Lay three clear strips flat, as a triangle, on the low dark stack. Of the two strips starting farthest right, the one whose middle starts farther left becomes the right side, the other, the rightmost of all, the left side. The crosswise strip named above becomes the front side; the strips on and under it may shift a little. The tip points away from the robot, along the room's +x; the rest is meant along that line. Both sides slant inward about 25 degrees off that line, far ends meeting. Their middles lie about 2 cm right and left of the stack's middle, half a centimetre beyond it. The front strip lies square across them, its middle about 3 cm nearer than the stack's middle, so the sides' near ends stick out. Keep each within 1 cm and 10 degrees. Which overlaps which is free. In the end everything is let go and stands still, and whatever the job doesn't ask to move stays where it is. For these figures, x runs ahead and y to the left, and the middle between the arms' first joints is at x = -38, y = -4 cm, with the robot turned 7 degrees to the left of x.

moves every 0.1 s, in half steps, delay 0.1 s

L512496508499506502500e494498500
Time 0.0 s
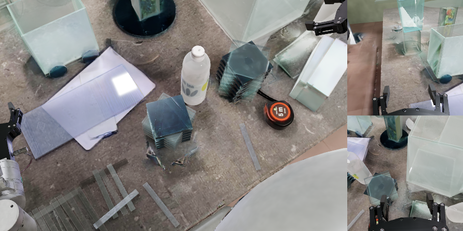C567 R572645372437561548559498580071e631644273 L404670329459524588591503542071e468669202

L544486527496520507500e477496499
L588474546489536513500e454490499
L626472553485552518500e435482499
L657488542478564522500e418472498
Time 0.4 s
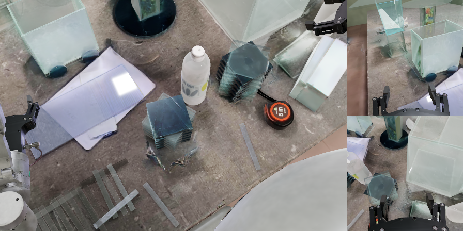C567 R572645372437561548559498580071e631644273 L421667336480528594598512518071e460666202

L669518512468570525500e408462497
L667548474460572527500e405452494
L646578431449566527500e406444492
L616596391443560525500e410436487
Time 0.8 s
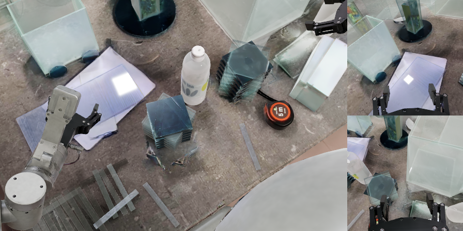C567 R572645372437561548559498580071e631644273 L455678331519555581589525462071e442658200

L580602362442552523500e420432482
L543598346441540520500e431430479
L518582344444530515500e442434478
L500562361454522512500e456444479
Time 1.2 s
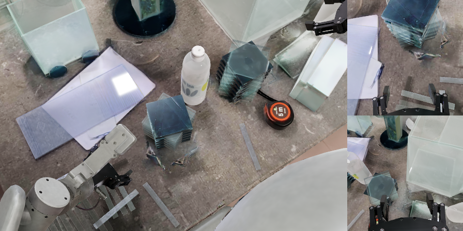C567 R572645372437561548559498580071e631644273 L468700296530588538568508427071e428644196

L492542390465514509500e470458484
L492522434479506506500e482474490
L496506475491502503500e492490497
L499500496
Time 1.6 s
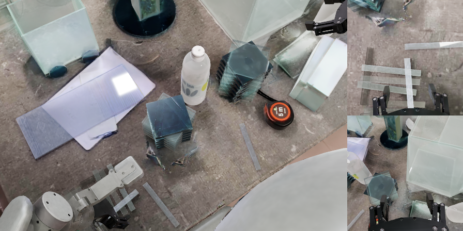C567 R572645372437561548559498580071e631644273 L466704284528593524564500423071e423639194

hold
hold
hold
hold
L500504500500500500460
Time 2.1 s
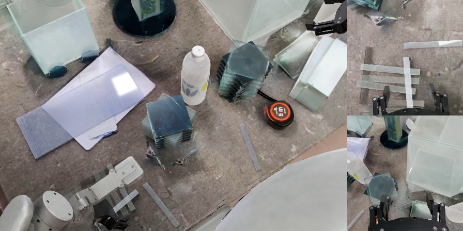C567 R572645372437561548559498580071e631644273 L467704284528593524564500423071e423639195

L500510500500498500460
L501512498500498500468
L501512498500498500487
L498512499
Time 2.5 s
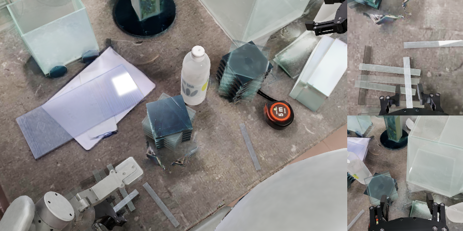C567 R572645372437561548559498580071e631644273 L466706284528593524565500424028e424639194

L500514500
L500514500500498500500
L501514498
L501514498
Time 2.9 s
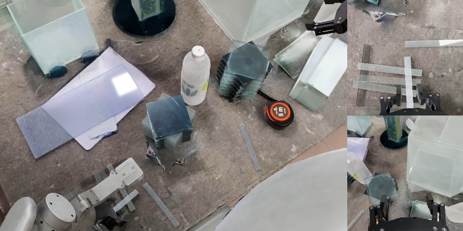C567 R572645372437561548559498580071e631644273 L466708284527593524566500425027e424640194

L500516500
L503512499
L503508499
L502506501
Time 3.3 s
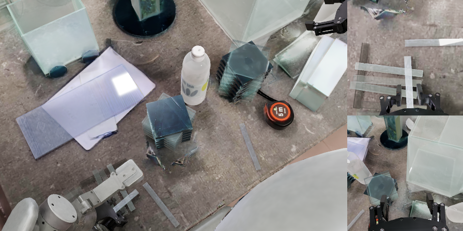C567 R572645372437561548559498580071e631644273 L466710284527593524566500425027e425641194

L500506500
L501506498
L501506498
L501506498
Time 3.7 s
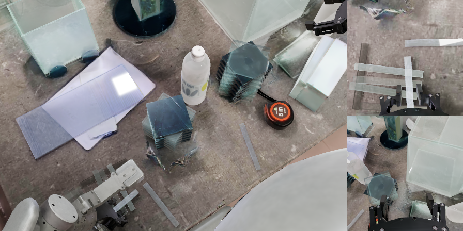C567 R572645372437561548559498580071e631644273 L466711284527593525566500425027e425641194

L501508498
L500500500
L500500500
hold
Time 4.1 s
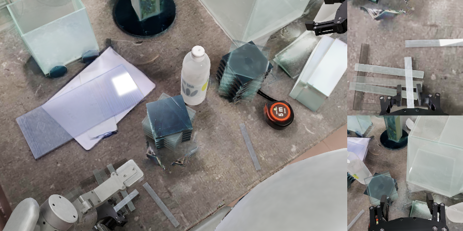C567 R572645372437561548559498580071e631644273 L466711285528593525566500425026e425641194

hold
L500502500500500500474
L500502500500500500474
L500500500500500500486
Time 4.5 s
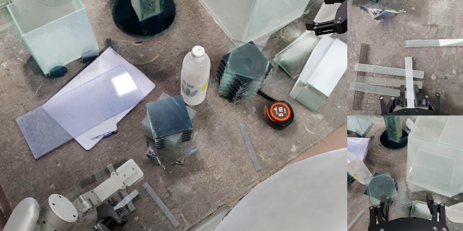C567 R572645372437561548559498580071e631644273 L466711285528593525566500425011e425641194

L500500500500500500490
L500500500500500500490
L500500500500500500490
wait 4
L500490500510500489490
L500482500523500476490
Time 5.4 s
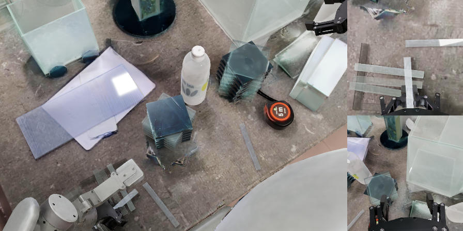C567 R572645372437561548559498580071e631644273 L467710285531591527565500424011e426640191

L492482493524498472490
L492484491522498473490
L490484492523498474490
L491486491524498472490
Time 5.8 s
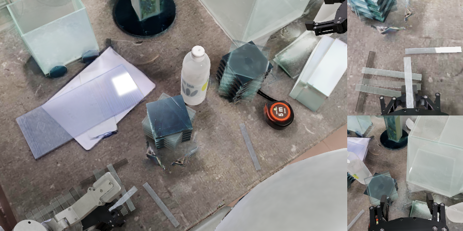C567 R572645372437561548559498580071e631644273 L467705285549575543565501424011e427637181

L487488489522498473490
L487488489522498473490
L495490496513498485490
L504494501
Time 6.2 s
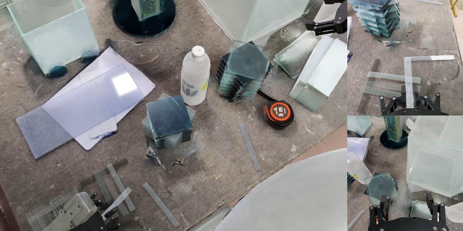C567 R572645372437561548559498580071e631644273 L466702284560559553566501425011e428635176

L515480513
L519472519
L511458516494506513490
L502450507485512525490
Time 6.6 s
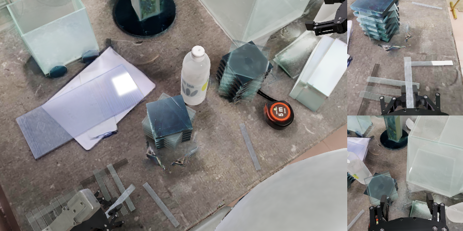C567 R572645372437561548559498580071e631644273 L468697286558566549564500423011e426635179

L508440515484516528490
L516438527484516528490
L533434547487516527490
L542438558486516529490
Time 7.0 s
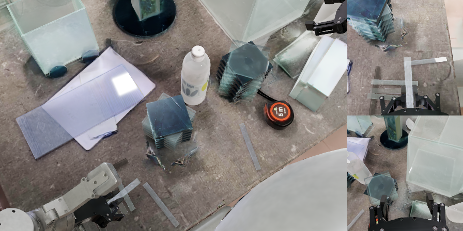C567 R572645372437561548559498580071e631644273 L472687290546583532556501417011e422634195

L540446556486516529490
L533452547486516529490
L516472527494510517490e482456580
L504488514501504504490e488472523
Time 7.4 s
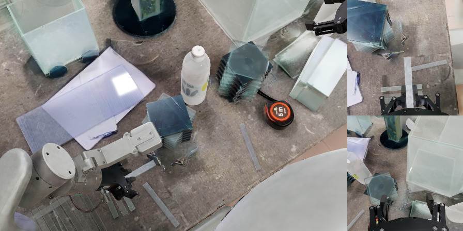C567 R572645372437561548559498580071e631644273 L478679297536591521548502412011e419633213

L493500502
hold
hold
hold
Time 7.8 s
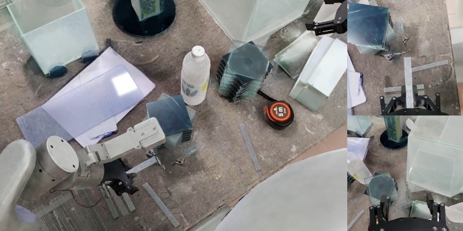C567 R572645372437561548559498580071e631644273 L477679298535591521549502413011e418630217

L509498505e500498506
L529498520499504496490e503494530
L552498541499508491490e506486559
L568496556498510493490e511474586
L574496563495510496490e518458605
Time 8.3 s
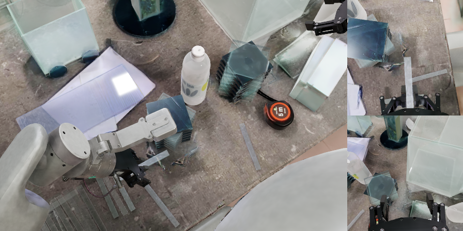C567 R572645372437561548559498580071e631644273 L487679304541590518544498410011e420627228

L571500566493510502490e525440614
L558504568495508509490e534426613
L541506566497504516490e542416602
L518506565499498523490e546414589
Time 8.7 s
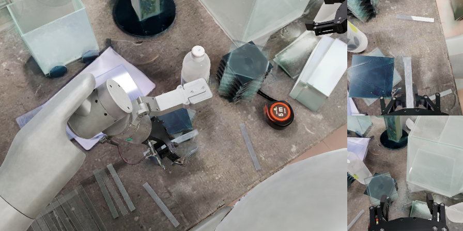C567 R572645372437561548559498580071e631644273 L501680319536593511541495409011e427613250

L501504561501496523490e546422570
L490502549502496520490e539438549
L489500532504498514490e525462527
L495500515502498507490e511484510
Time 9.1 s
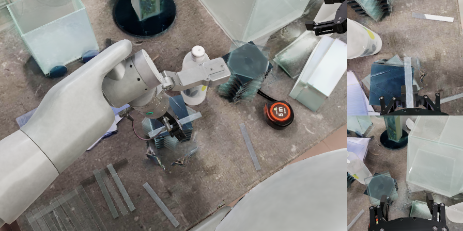C567 R572645372437561548559498580071e631644273 L500681327525596512543500410011e433603260

L499500504
hold
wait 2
L497510501
L497520501
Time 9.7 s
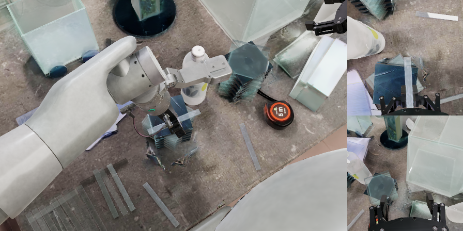C567 R572645372437561548559498580071e631644273 L500682327524596512544501410011e434602261

L501526498
L501526498
L503520499e503498503
L502516501e503492503
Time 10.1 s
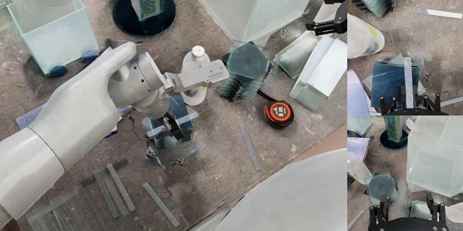C567 R572645372437561548559498580071e631644273 L500686327525596512544500410011e434603261

L499506502502502501516
L497504501500500500516
L500502500500500500513
hold
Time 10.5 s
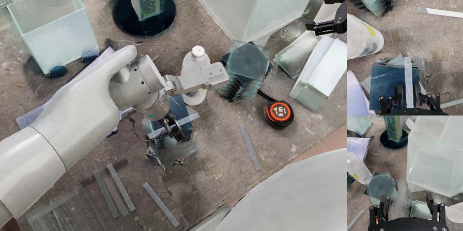C567 R572645372437561548559498580071e631644273 L500687327524596512544501410026e435602261

hold
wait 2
L500486500
L500472500
L485448493507488492500
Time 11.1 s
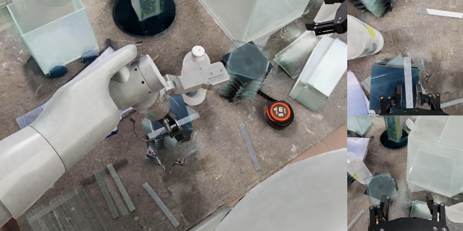C567 R572645372437561548559498580071e631644273 L500684327525596512543501410026e432602258

L470432484513478485500
L444432471515472482500e422496406
L433436461515472482500e423490390
L418434460518474485500
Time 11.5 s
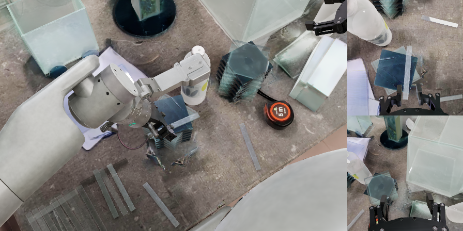C567 R572645372437561548559498580071e631644273 L490671321532591527559503420026e421601243

L423432459518474485500
L424436458516472482500
L424436456515472482500
L422436457515472482500e484480366
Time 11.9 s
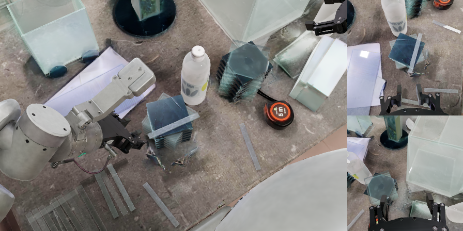C567 R572645372437561548559498580071e631644273 L475657313536582544574503433026e411600217

L423436459516472484500e496476366
L429446466517472487500
L444454473518472485500
L470476484509484491500
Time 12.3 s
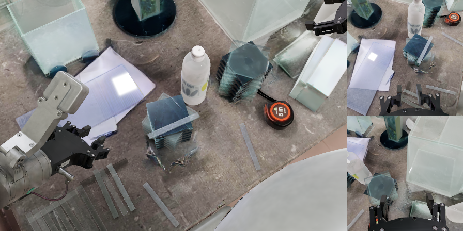C567 R572645372437561548559498580071e631644273 L462645306535572560586501449026e411598195

L489494494
hold
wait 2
R494500500e499500502
R478500497499494502500e497500508
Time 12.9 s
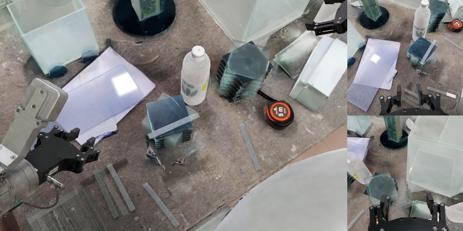C567 R572645372437561549560498580071e630644274 L460645305534571562587500451026e412598190

R456498494499486504500e496502518
R435496491500480506500e493502527
R417494485499474508500e490502535
R404494478499470508500e488500542
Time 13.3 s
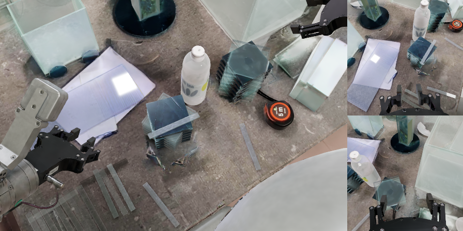C567 R556645369427558536546502589071e629644280 L460645305534571562587500451026e412598190

R394490471499466508500e488498549
R390490463500462506500e486494554
R389488454500460506500e485490558
R392488445501460504500e484486560
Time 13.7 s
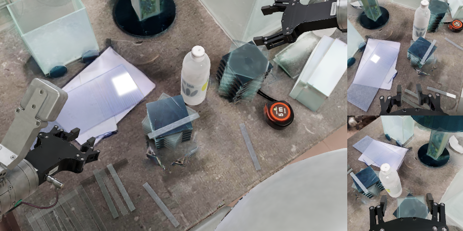C567 R536644361418555517523505597071e627643289 L460645305534571562587500451026e412598190

R398492439499458502500e484480560
R408494435497458501500e484476562
R421498434498460499500e487470559
R434502432499462497500e488466555
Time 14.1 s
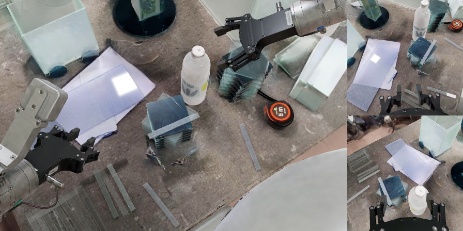C567 R517644347416554490492507599071e624639300 L460645305534571562587500451026e412598190

R448508434497464495500e489462551
R461514439496468492500e490458549
R474516445497470491500e494456544
R487520451497474491500e496456539
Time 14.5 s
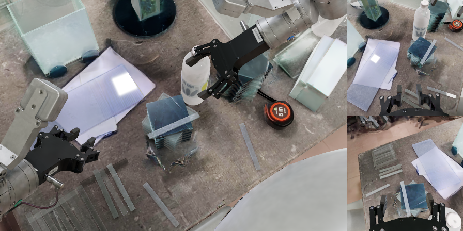C567 R508648331426557465466513593071e622630311 L460645305534571562587500451026e412598190

R498520461495478490500e498456531
R506522468496482488500e500456525
R510520476495486490500e501458522
R515518482495490490500e503462516
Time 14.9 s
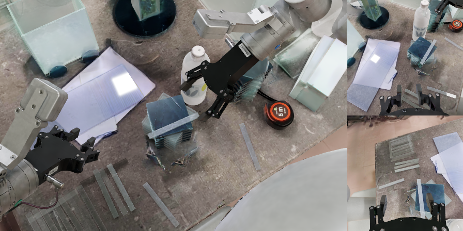C567 R508653324434560454456520588071e621623315 L460645305534571562587500451026e412598190

R519518487495492490500e504466512
R518516491496494492500e506468508
R516514495496496494500e507474504
R515510499497498495500e506480502
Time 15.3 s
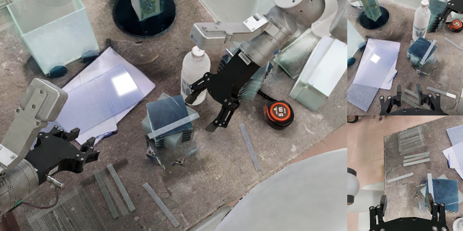C567 R512657321440561448453526585071e622617317 L460645305534571562587500451026e412598190

R513506500e504484501
R508502501499500497500e504490501
Re499496502
hold
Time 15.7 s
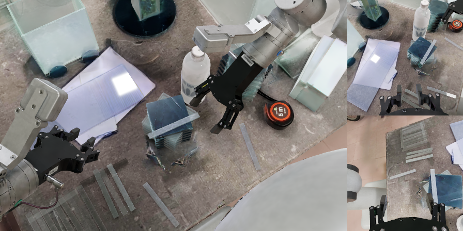C567 R514658321442562448454528584071e623615318 L460645305534571562587500451026e412598190

hold
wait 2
R495504496502498501500e497502503
R484518484504490501500e484510509
R469534466509480503500e468522521
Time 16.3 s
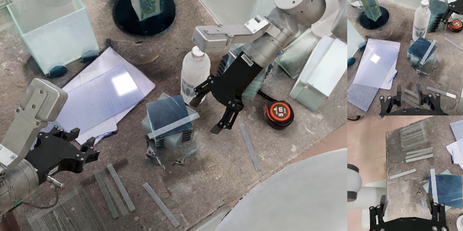C567 R513660320443563447452527583071e620616319 L460645305534571562587500451026e412598190

R454546447516468503500e451530528
R444556428522458505500e433532537
R437560410525448506500e416530542
R440564402531438508500e401524543
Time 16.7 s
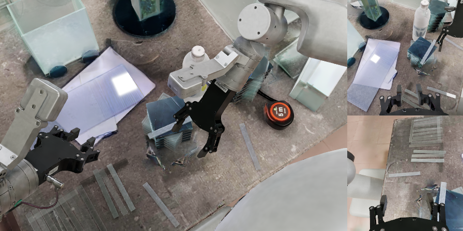C567 R503673307458571443430514570071e608621325 L460645305534571562587500451026e412598190

R444566397537430510500e387514542
R451566399543424510500e375502538
R463564408547418510500e369490532
R475562422549416510500e368478523
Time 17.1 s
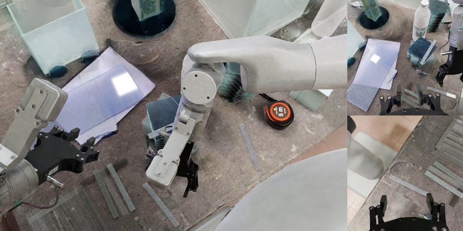C567 R494690286485588455402492517071e582621333 L460645305534571562587500451026e412598190

R488562441549416510500e373466514
R496556463548420508500e380458504
R499548483547426505500e391456497
R501540498543434504500e406458492
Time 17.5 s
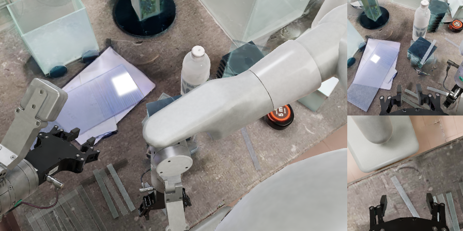C567 R494701281498598480407491465071e563616334 L460645305534571562587500451026e412598190

R504530508535444503500e426462488
R503520509527458503500e447468489
R500510506516476501500e467480491
R498504499506490500500e485492495
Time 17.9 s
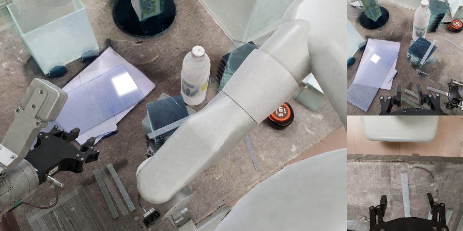C567 R494706283500600499421499438071e551610333 L460645305534571562587500451026e412598190

R498500499
hold
hold
hold
R500504500500498500460
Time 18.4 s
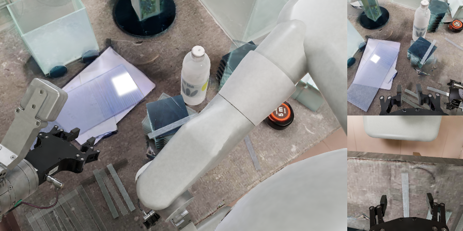C567 R494706283500600500422500437071e549609332 L460645305534571562587500451026e412598190

R499506502500498500460
R500506500500500500466e484474497
R499508497500500500484e480468496
R496504505502498501494
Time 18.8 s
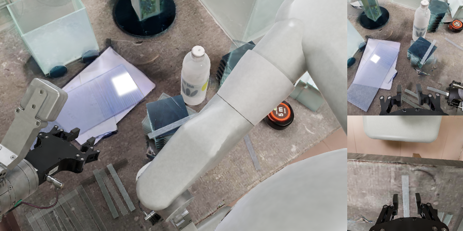C567 R494708283500600500422500437026e548607332 L460645305534571562587500451026e412598190

R499504502
R500506500
R500508500e489484496
R500506500e487480496
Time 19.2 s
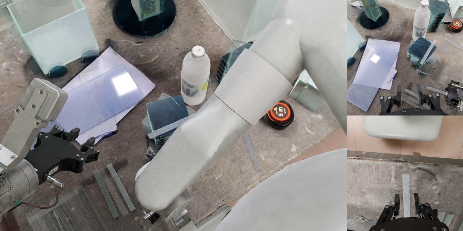C567 R495709283500600499422499437025e546605332 L460645305534571562587500451026e412598190

R499504504
R497506501
R498506499
R501508498
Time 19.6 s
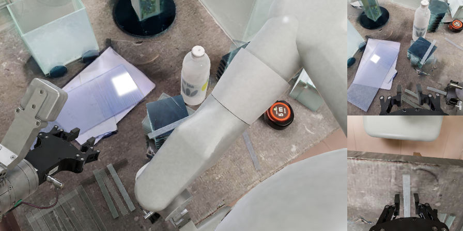C567 R494710283500600500422500437025e545603331 L460645305534571562587500451026e412598190

R501510498
R501510496
R501510496e492498497
R501508498e492496497
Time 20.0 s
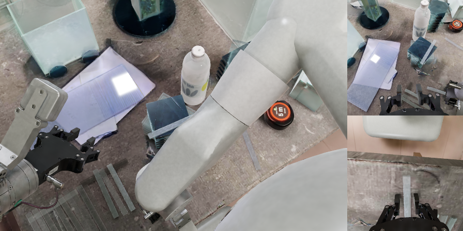C567 R494712283500600500423500437025e545604331 L460645305534571562587500451026e412598190

R498504499
R498504499
R501504498
R501506496
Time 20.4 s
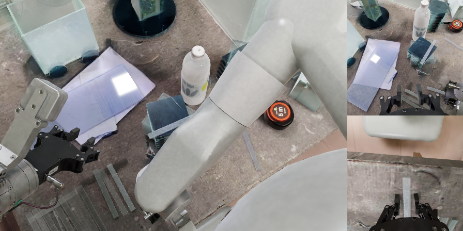C567 R494712284500600500423500437025e544604331 L460645305534571562587500451026e412598190

R501506496
R499506497
R500500500
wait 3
R500500500500500500476
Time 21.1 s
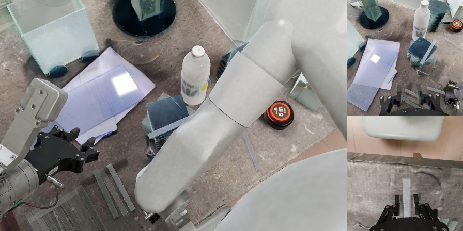C567 R494713283500600500423500437024e544604331 L460645305534571562587500451026e412598190

R500500500500500500476
R500500500500500500488
R500500500500500500490
R500500500500500500490
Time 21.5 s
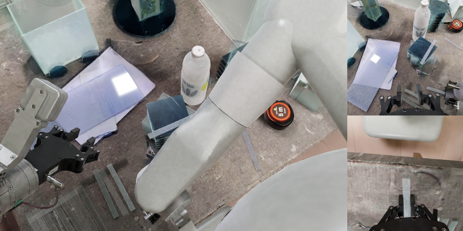C567 R494713283500600500423500437012e544603331 L460645305534571562587500451026e412598190

R500500500500500500490
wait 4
R500488500
R500476500
R498444499500494500490
R498418499500488500490
R498404525501488503490
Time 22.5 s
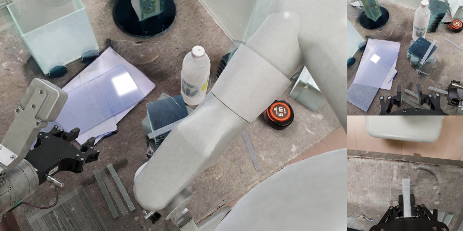C567 R495703283501600500425500433012e547597332 L460645305534571562587500451026e412598190

R505402548501488503490
R508412577501488503490e560408510
R509424592501488503490e566412505
R508438589503490503490
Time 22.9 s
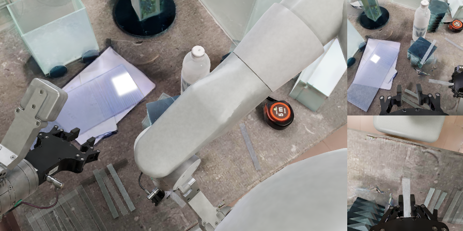C567 R497685295501600499433500425012e556584334 L460645305534571562587500451026e412598190

R508448570501492503490
R504472539
R499490516e504482495
Re495488496
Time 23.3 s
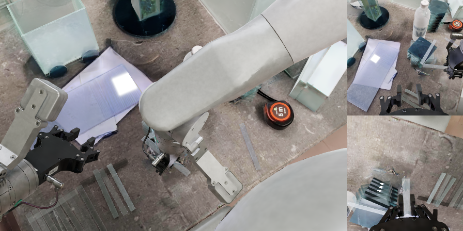C567 R498679304500600499436499423012e564577334 L460645305534571562587500451026e412598190

hold
hold
hold
R497504514e501496498
R497510558501498503490e511488497
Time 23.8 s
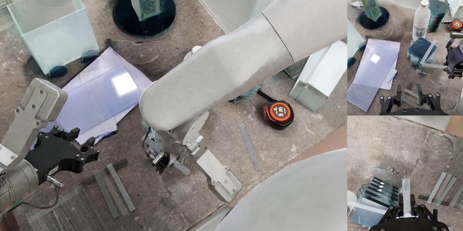C567 R498679305500600499436499423012e564575334 L460645305534571562587500451026e412598190

R504512609e524480497
R522510636e533478496
R535504630501504498490e533480496
R531498590e522486497
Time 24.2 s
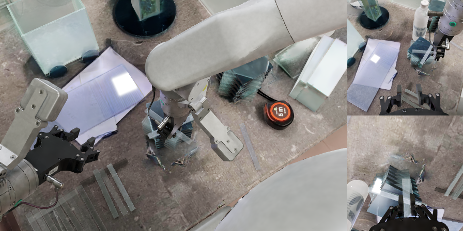C567 R503682330500600499437499422012e568572333 L460645305534571562587500451026e412598190

R514496540e511494499
R503498509
hold
hold
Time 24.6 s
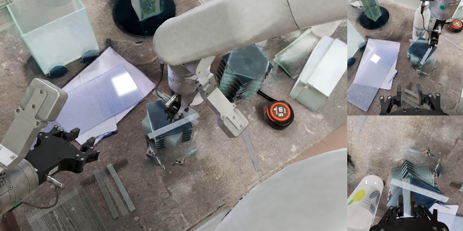C567 R504681333500600499436499423012e570572333 L460645305534571562587500451026e412598190

hold
R499510502
R499522502
R500524500
R501518498e508536513
R500510500501502498515e511530510
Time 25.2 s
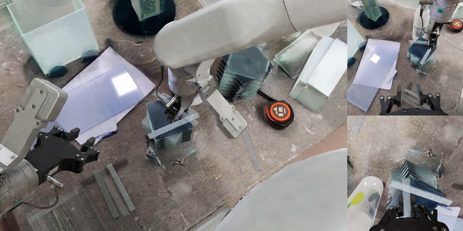C567 R503685334500600501437500422012e570574334 L460645305534571562587500451026e412598190

R501508496498502499516
R499502497497500501512
hold
hold
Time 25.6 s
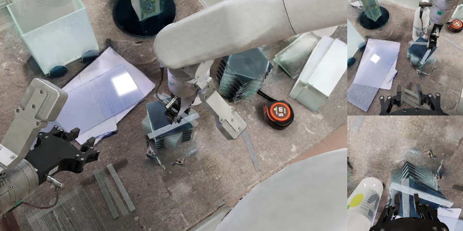C567 R503685334500600499436499423025e571576335 L460645305534571562587500451026e412598190

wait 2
R500488500
R500472500
R507458498502512501500
R514450496502524501500
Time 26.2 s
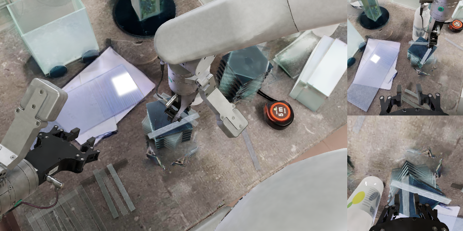C567 R505680333500600499432499427025e575574334 L460645305534571562587500451026e412598190

R534450494502528501500e551484494
R547454492502528501500e568490493
R544464489499528502500
R534468492500528500500
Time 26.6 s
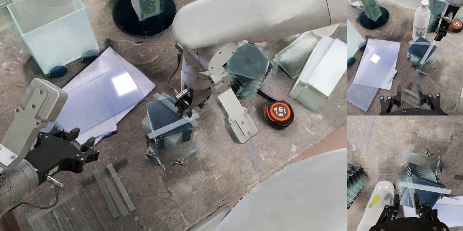C567 R513672331500600500418500443025e583571333 L460645305534571562587500451026e412598190

R520482496500516500500
R506494500
hold
hold
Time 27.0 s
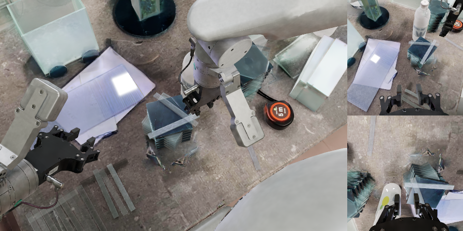C567 R514670331500600500416499446025e588571332 L460645305534571562587500451026e412598190

hold
R514518503500504500500e508510503
R549568506500516500500e533540509
R594624496499528497500e565576509
R628656471495532496500e586596501
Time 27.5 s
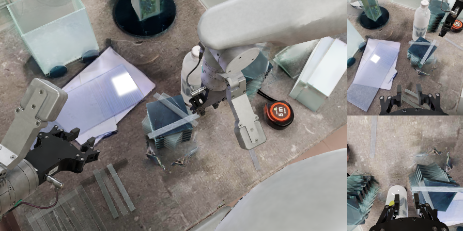C567 R523682333499600503410500455025e594577332 L460645305534571562587500451026e412598190

R636652446492532497500e593594487
R621622433492528497500e584576475
R582576445494518498500e556546479
R536532468496508499500e525518489
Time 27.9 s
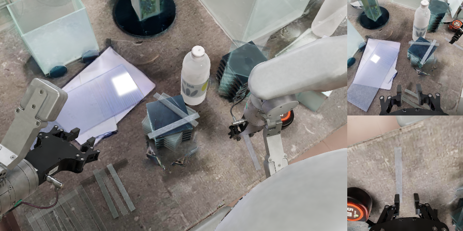C567 R545707324500600501404500472025e608591330 L460645305534571562587500451026e412598190

R508508488
hold
hold
hold
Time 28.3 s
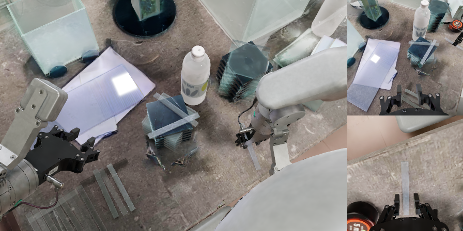C567 R546708323500600500404500473025e610593329 L460645305534571562587500451026e412598190

R500504500
R500506500
R502508501e513522494
R502506501e518528491
R506510496
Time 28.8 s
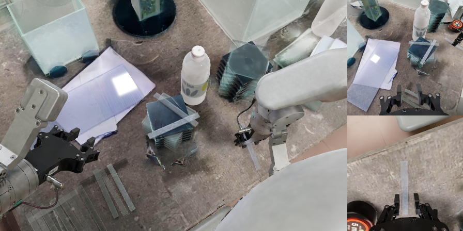C567 R546708323500600501404500473025e611595329 L460645305534571562587500451026e412598190

R503512497
R502510501
R500508500e510518495
R500508500e511520493
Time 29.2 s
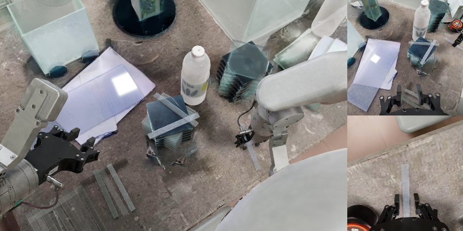C567 R546710324500600501404500473025e612598328 L460645305534571562587500451026e412598190

R506512496
R505510497
R502506501
R500506500
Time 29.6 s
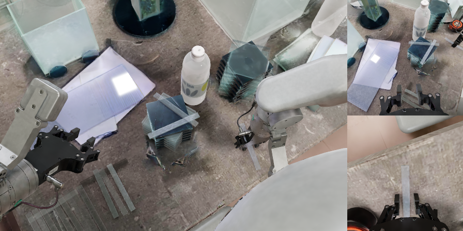C567 R546711323500600500404500473025e612600328 L460645305534571562587500451026e412598190

R500506500
R500506500
R502506501
R502506501
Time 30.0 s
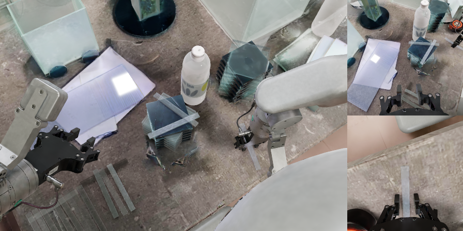C567 R546712323500600500404500473025e612600328 L460645305534571562587500451026e412598190

R502506501
R500506500e503510497
R500500500
R500500500
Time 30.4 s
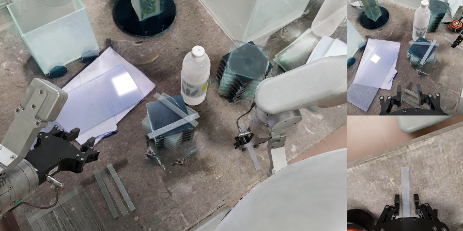C567 R546712323500600500404500473025e612600328 L460645305534571562587500451026e412598190

hold
hold
R500500500500500500475
R500500500500500500475
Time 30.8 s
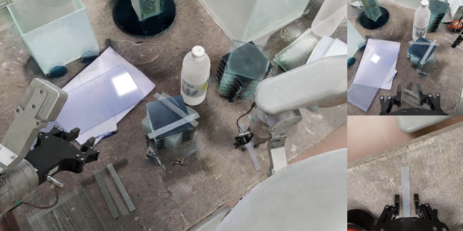C567 R546712323500600500404500473014e612600328 L460645305534571562587500451026e412598190

R500500500500500500487
R500500500500500500490
R500500500500500500490
R500500500500500500490
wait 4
R500488500
R500476500
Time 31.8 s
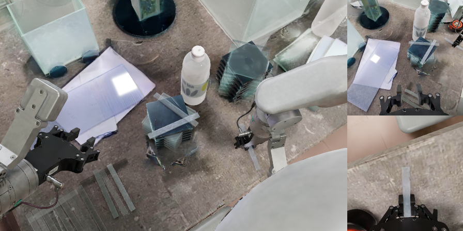C567 R546712323500600500404500473012e613599328 L460645305534571562587500451026e412598190

R497450503500506500490
R492430504500512500490
R467424510501514503490
R449424515503514503490
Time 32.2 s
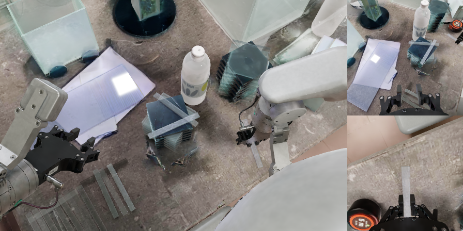C567 R544700323501600499402501481012e613597327 L460645305534571562587500451026e412598190

R431430517503512503490
R423438516501512503490
R420442520502512501490e426458532
R420442520502512501490e423450529
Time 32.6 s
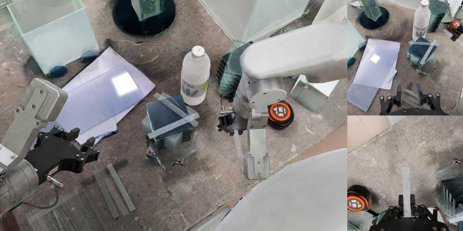C567 R528686325500600498400500493012e604591332 L460645305534571562587500451026e412598190

R430448521504510501490
R442458516504512501490
R470478509502508501490
R490492505e485480501
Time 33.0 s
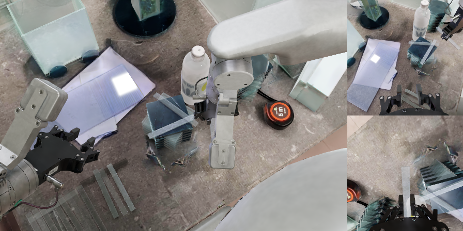C567 R519679327499600500400499499012e596586334 L460645305534571562587500451026e412598190

Re494484500
R499496504
hold
hold
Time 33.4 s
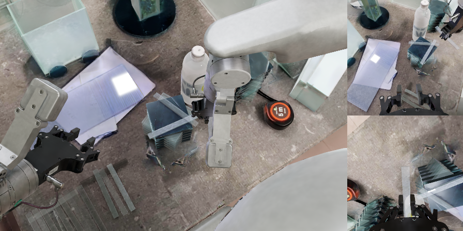C567 R519679328499600500400499499012e592583335 L460645305534571562587500451026e412598190

R493500502e489496503
R475504504499498497490e464488507
R453508509497498497490e432478509
R430508514497498497490e407468507
R417506521e391462499
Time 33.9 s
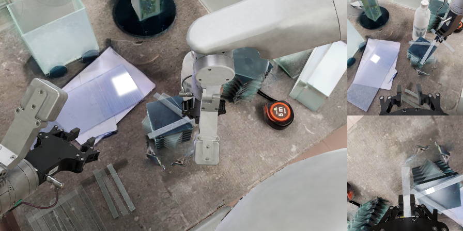C567 R508680329501600497400501499012e580579335 L460645305534571562587500451026e412598190

R408502524e387462490
R412498523506500500490e396466482
R424494519508500503490e418472479
R452494511e450482485
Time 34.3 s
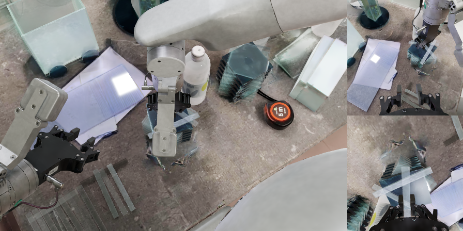C567 R493680333500600499400500500012e564574333 L460645305534571562587500451026e412598190

R479498506e479494493
R496500501
hold
hold
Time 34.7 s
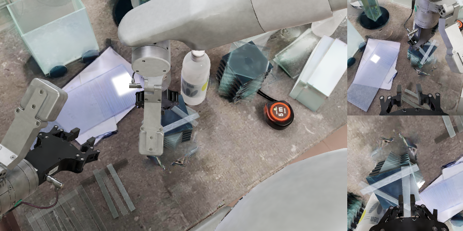C567 R490680333500600500400500499012e559573332 L460645305534571562587500451026e412598190

hold
R500510500
R502520501
R503526499
R503526499
R502522501e503526509
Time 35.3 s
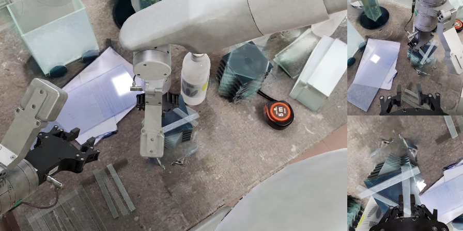C567 R491684333500600500400500499012e559575333 L460645305534571562587500451026e412598190

R502516501e507526511
R501510498497502501515
R500504500500502500515
R499502502500500500512
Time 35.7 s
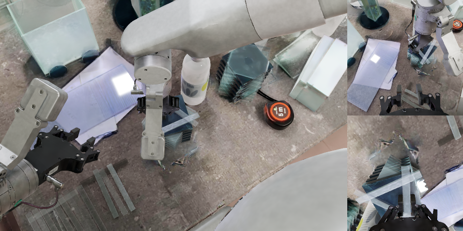C567 R491686333500600500400500500023e559578334 L460645305534571562587500451026e412598190

hold
hold
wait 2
R500486500
R500472500
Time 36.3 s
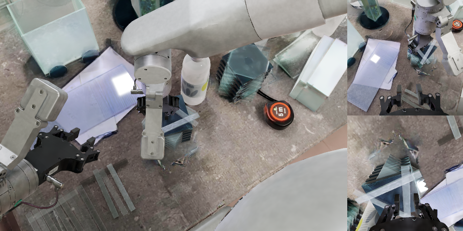C567 R491685333500600500400500499025e561576333 L460645305534571562587500451026e412598190

R511446499
R522430499
R546426496
R568430491
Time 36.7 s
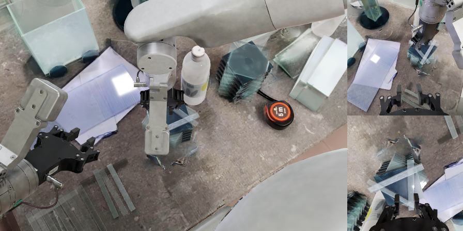C567 R496674332500600499400500498025e568571332 L460645305534571562587500451026e412598190

R579434491
R579436491
R568444491e582466475
R555454493e568472474
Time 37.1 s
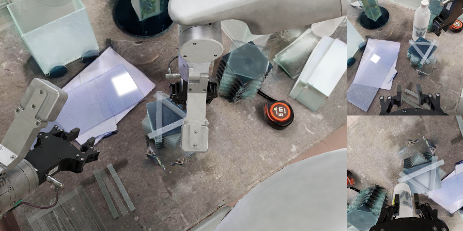C567 R512662329500600499400500499025e584565330 L460645305534571562587500451026e412598190

R530472499
R508490501
hold
hold
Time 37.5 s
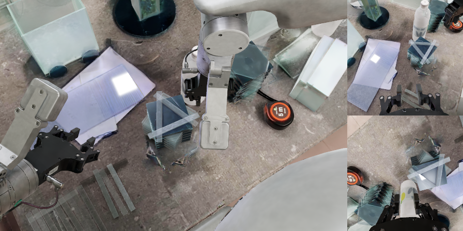C567 R515658329500600500400500499025e590562327 L460645305534571562587500451026e412598190

hold
hold
hold
hold
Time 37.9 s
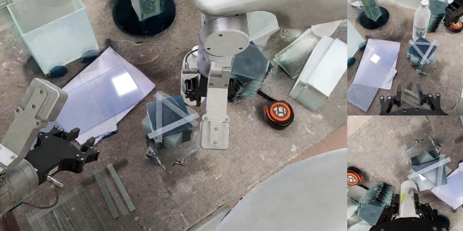C567 R515659329500600500400500499025e590562327 L460645305534571562587500451026e412598190

hold
hold
hold
hold
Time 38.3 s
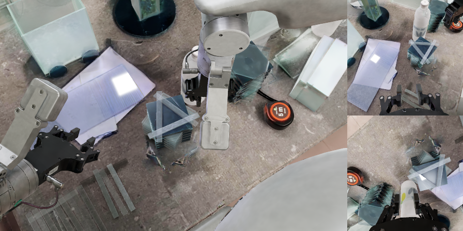C567 R515659329500600500400500499025e590562327 L460645305534571562587500451026e412598190

hold
hold
hold
hold
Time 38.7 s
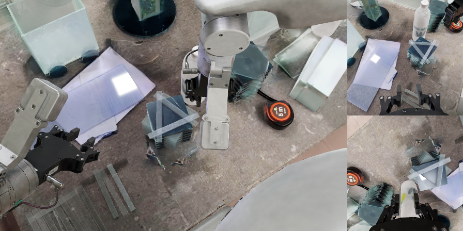C567 R515659329500600500400500499025e590562327 L460645305534571562587500451026e412598190

done
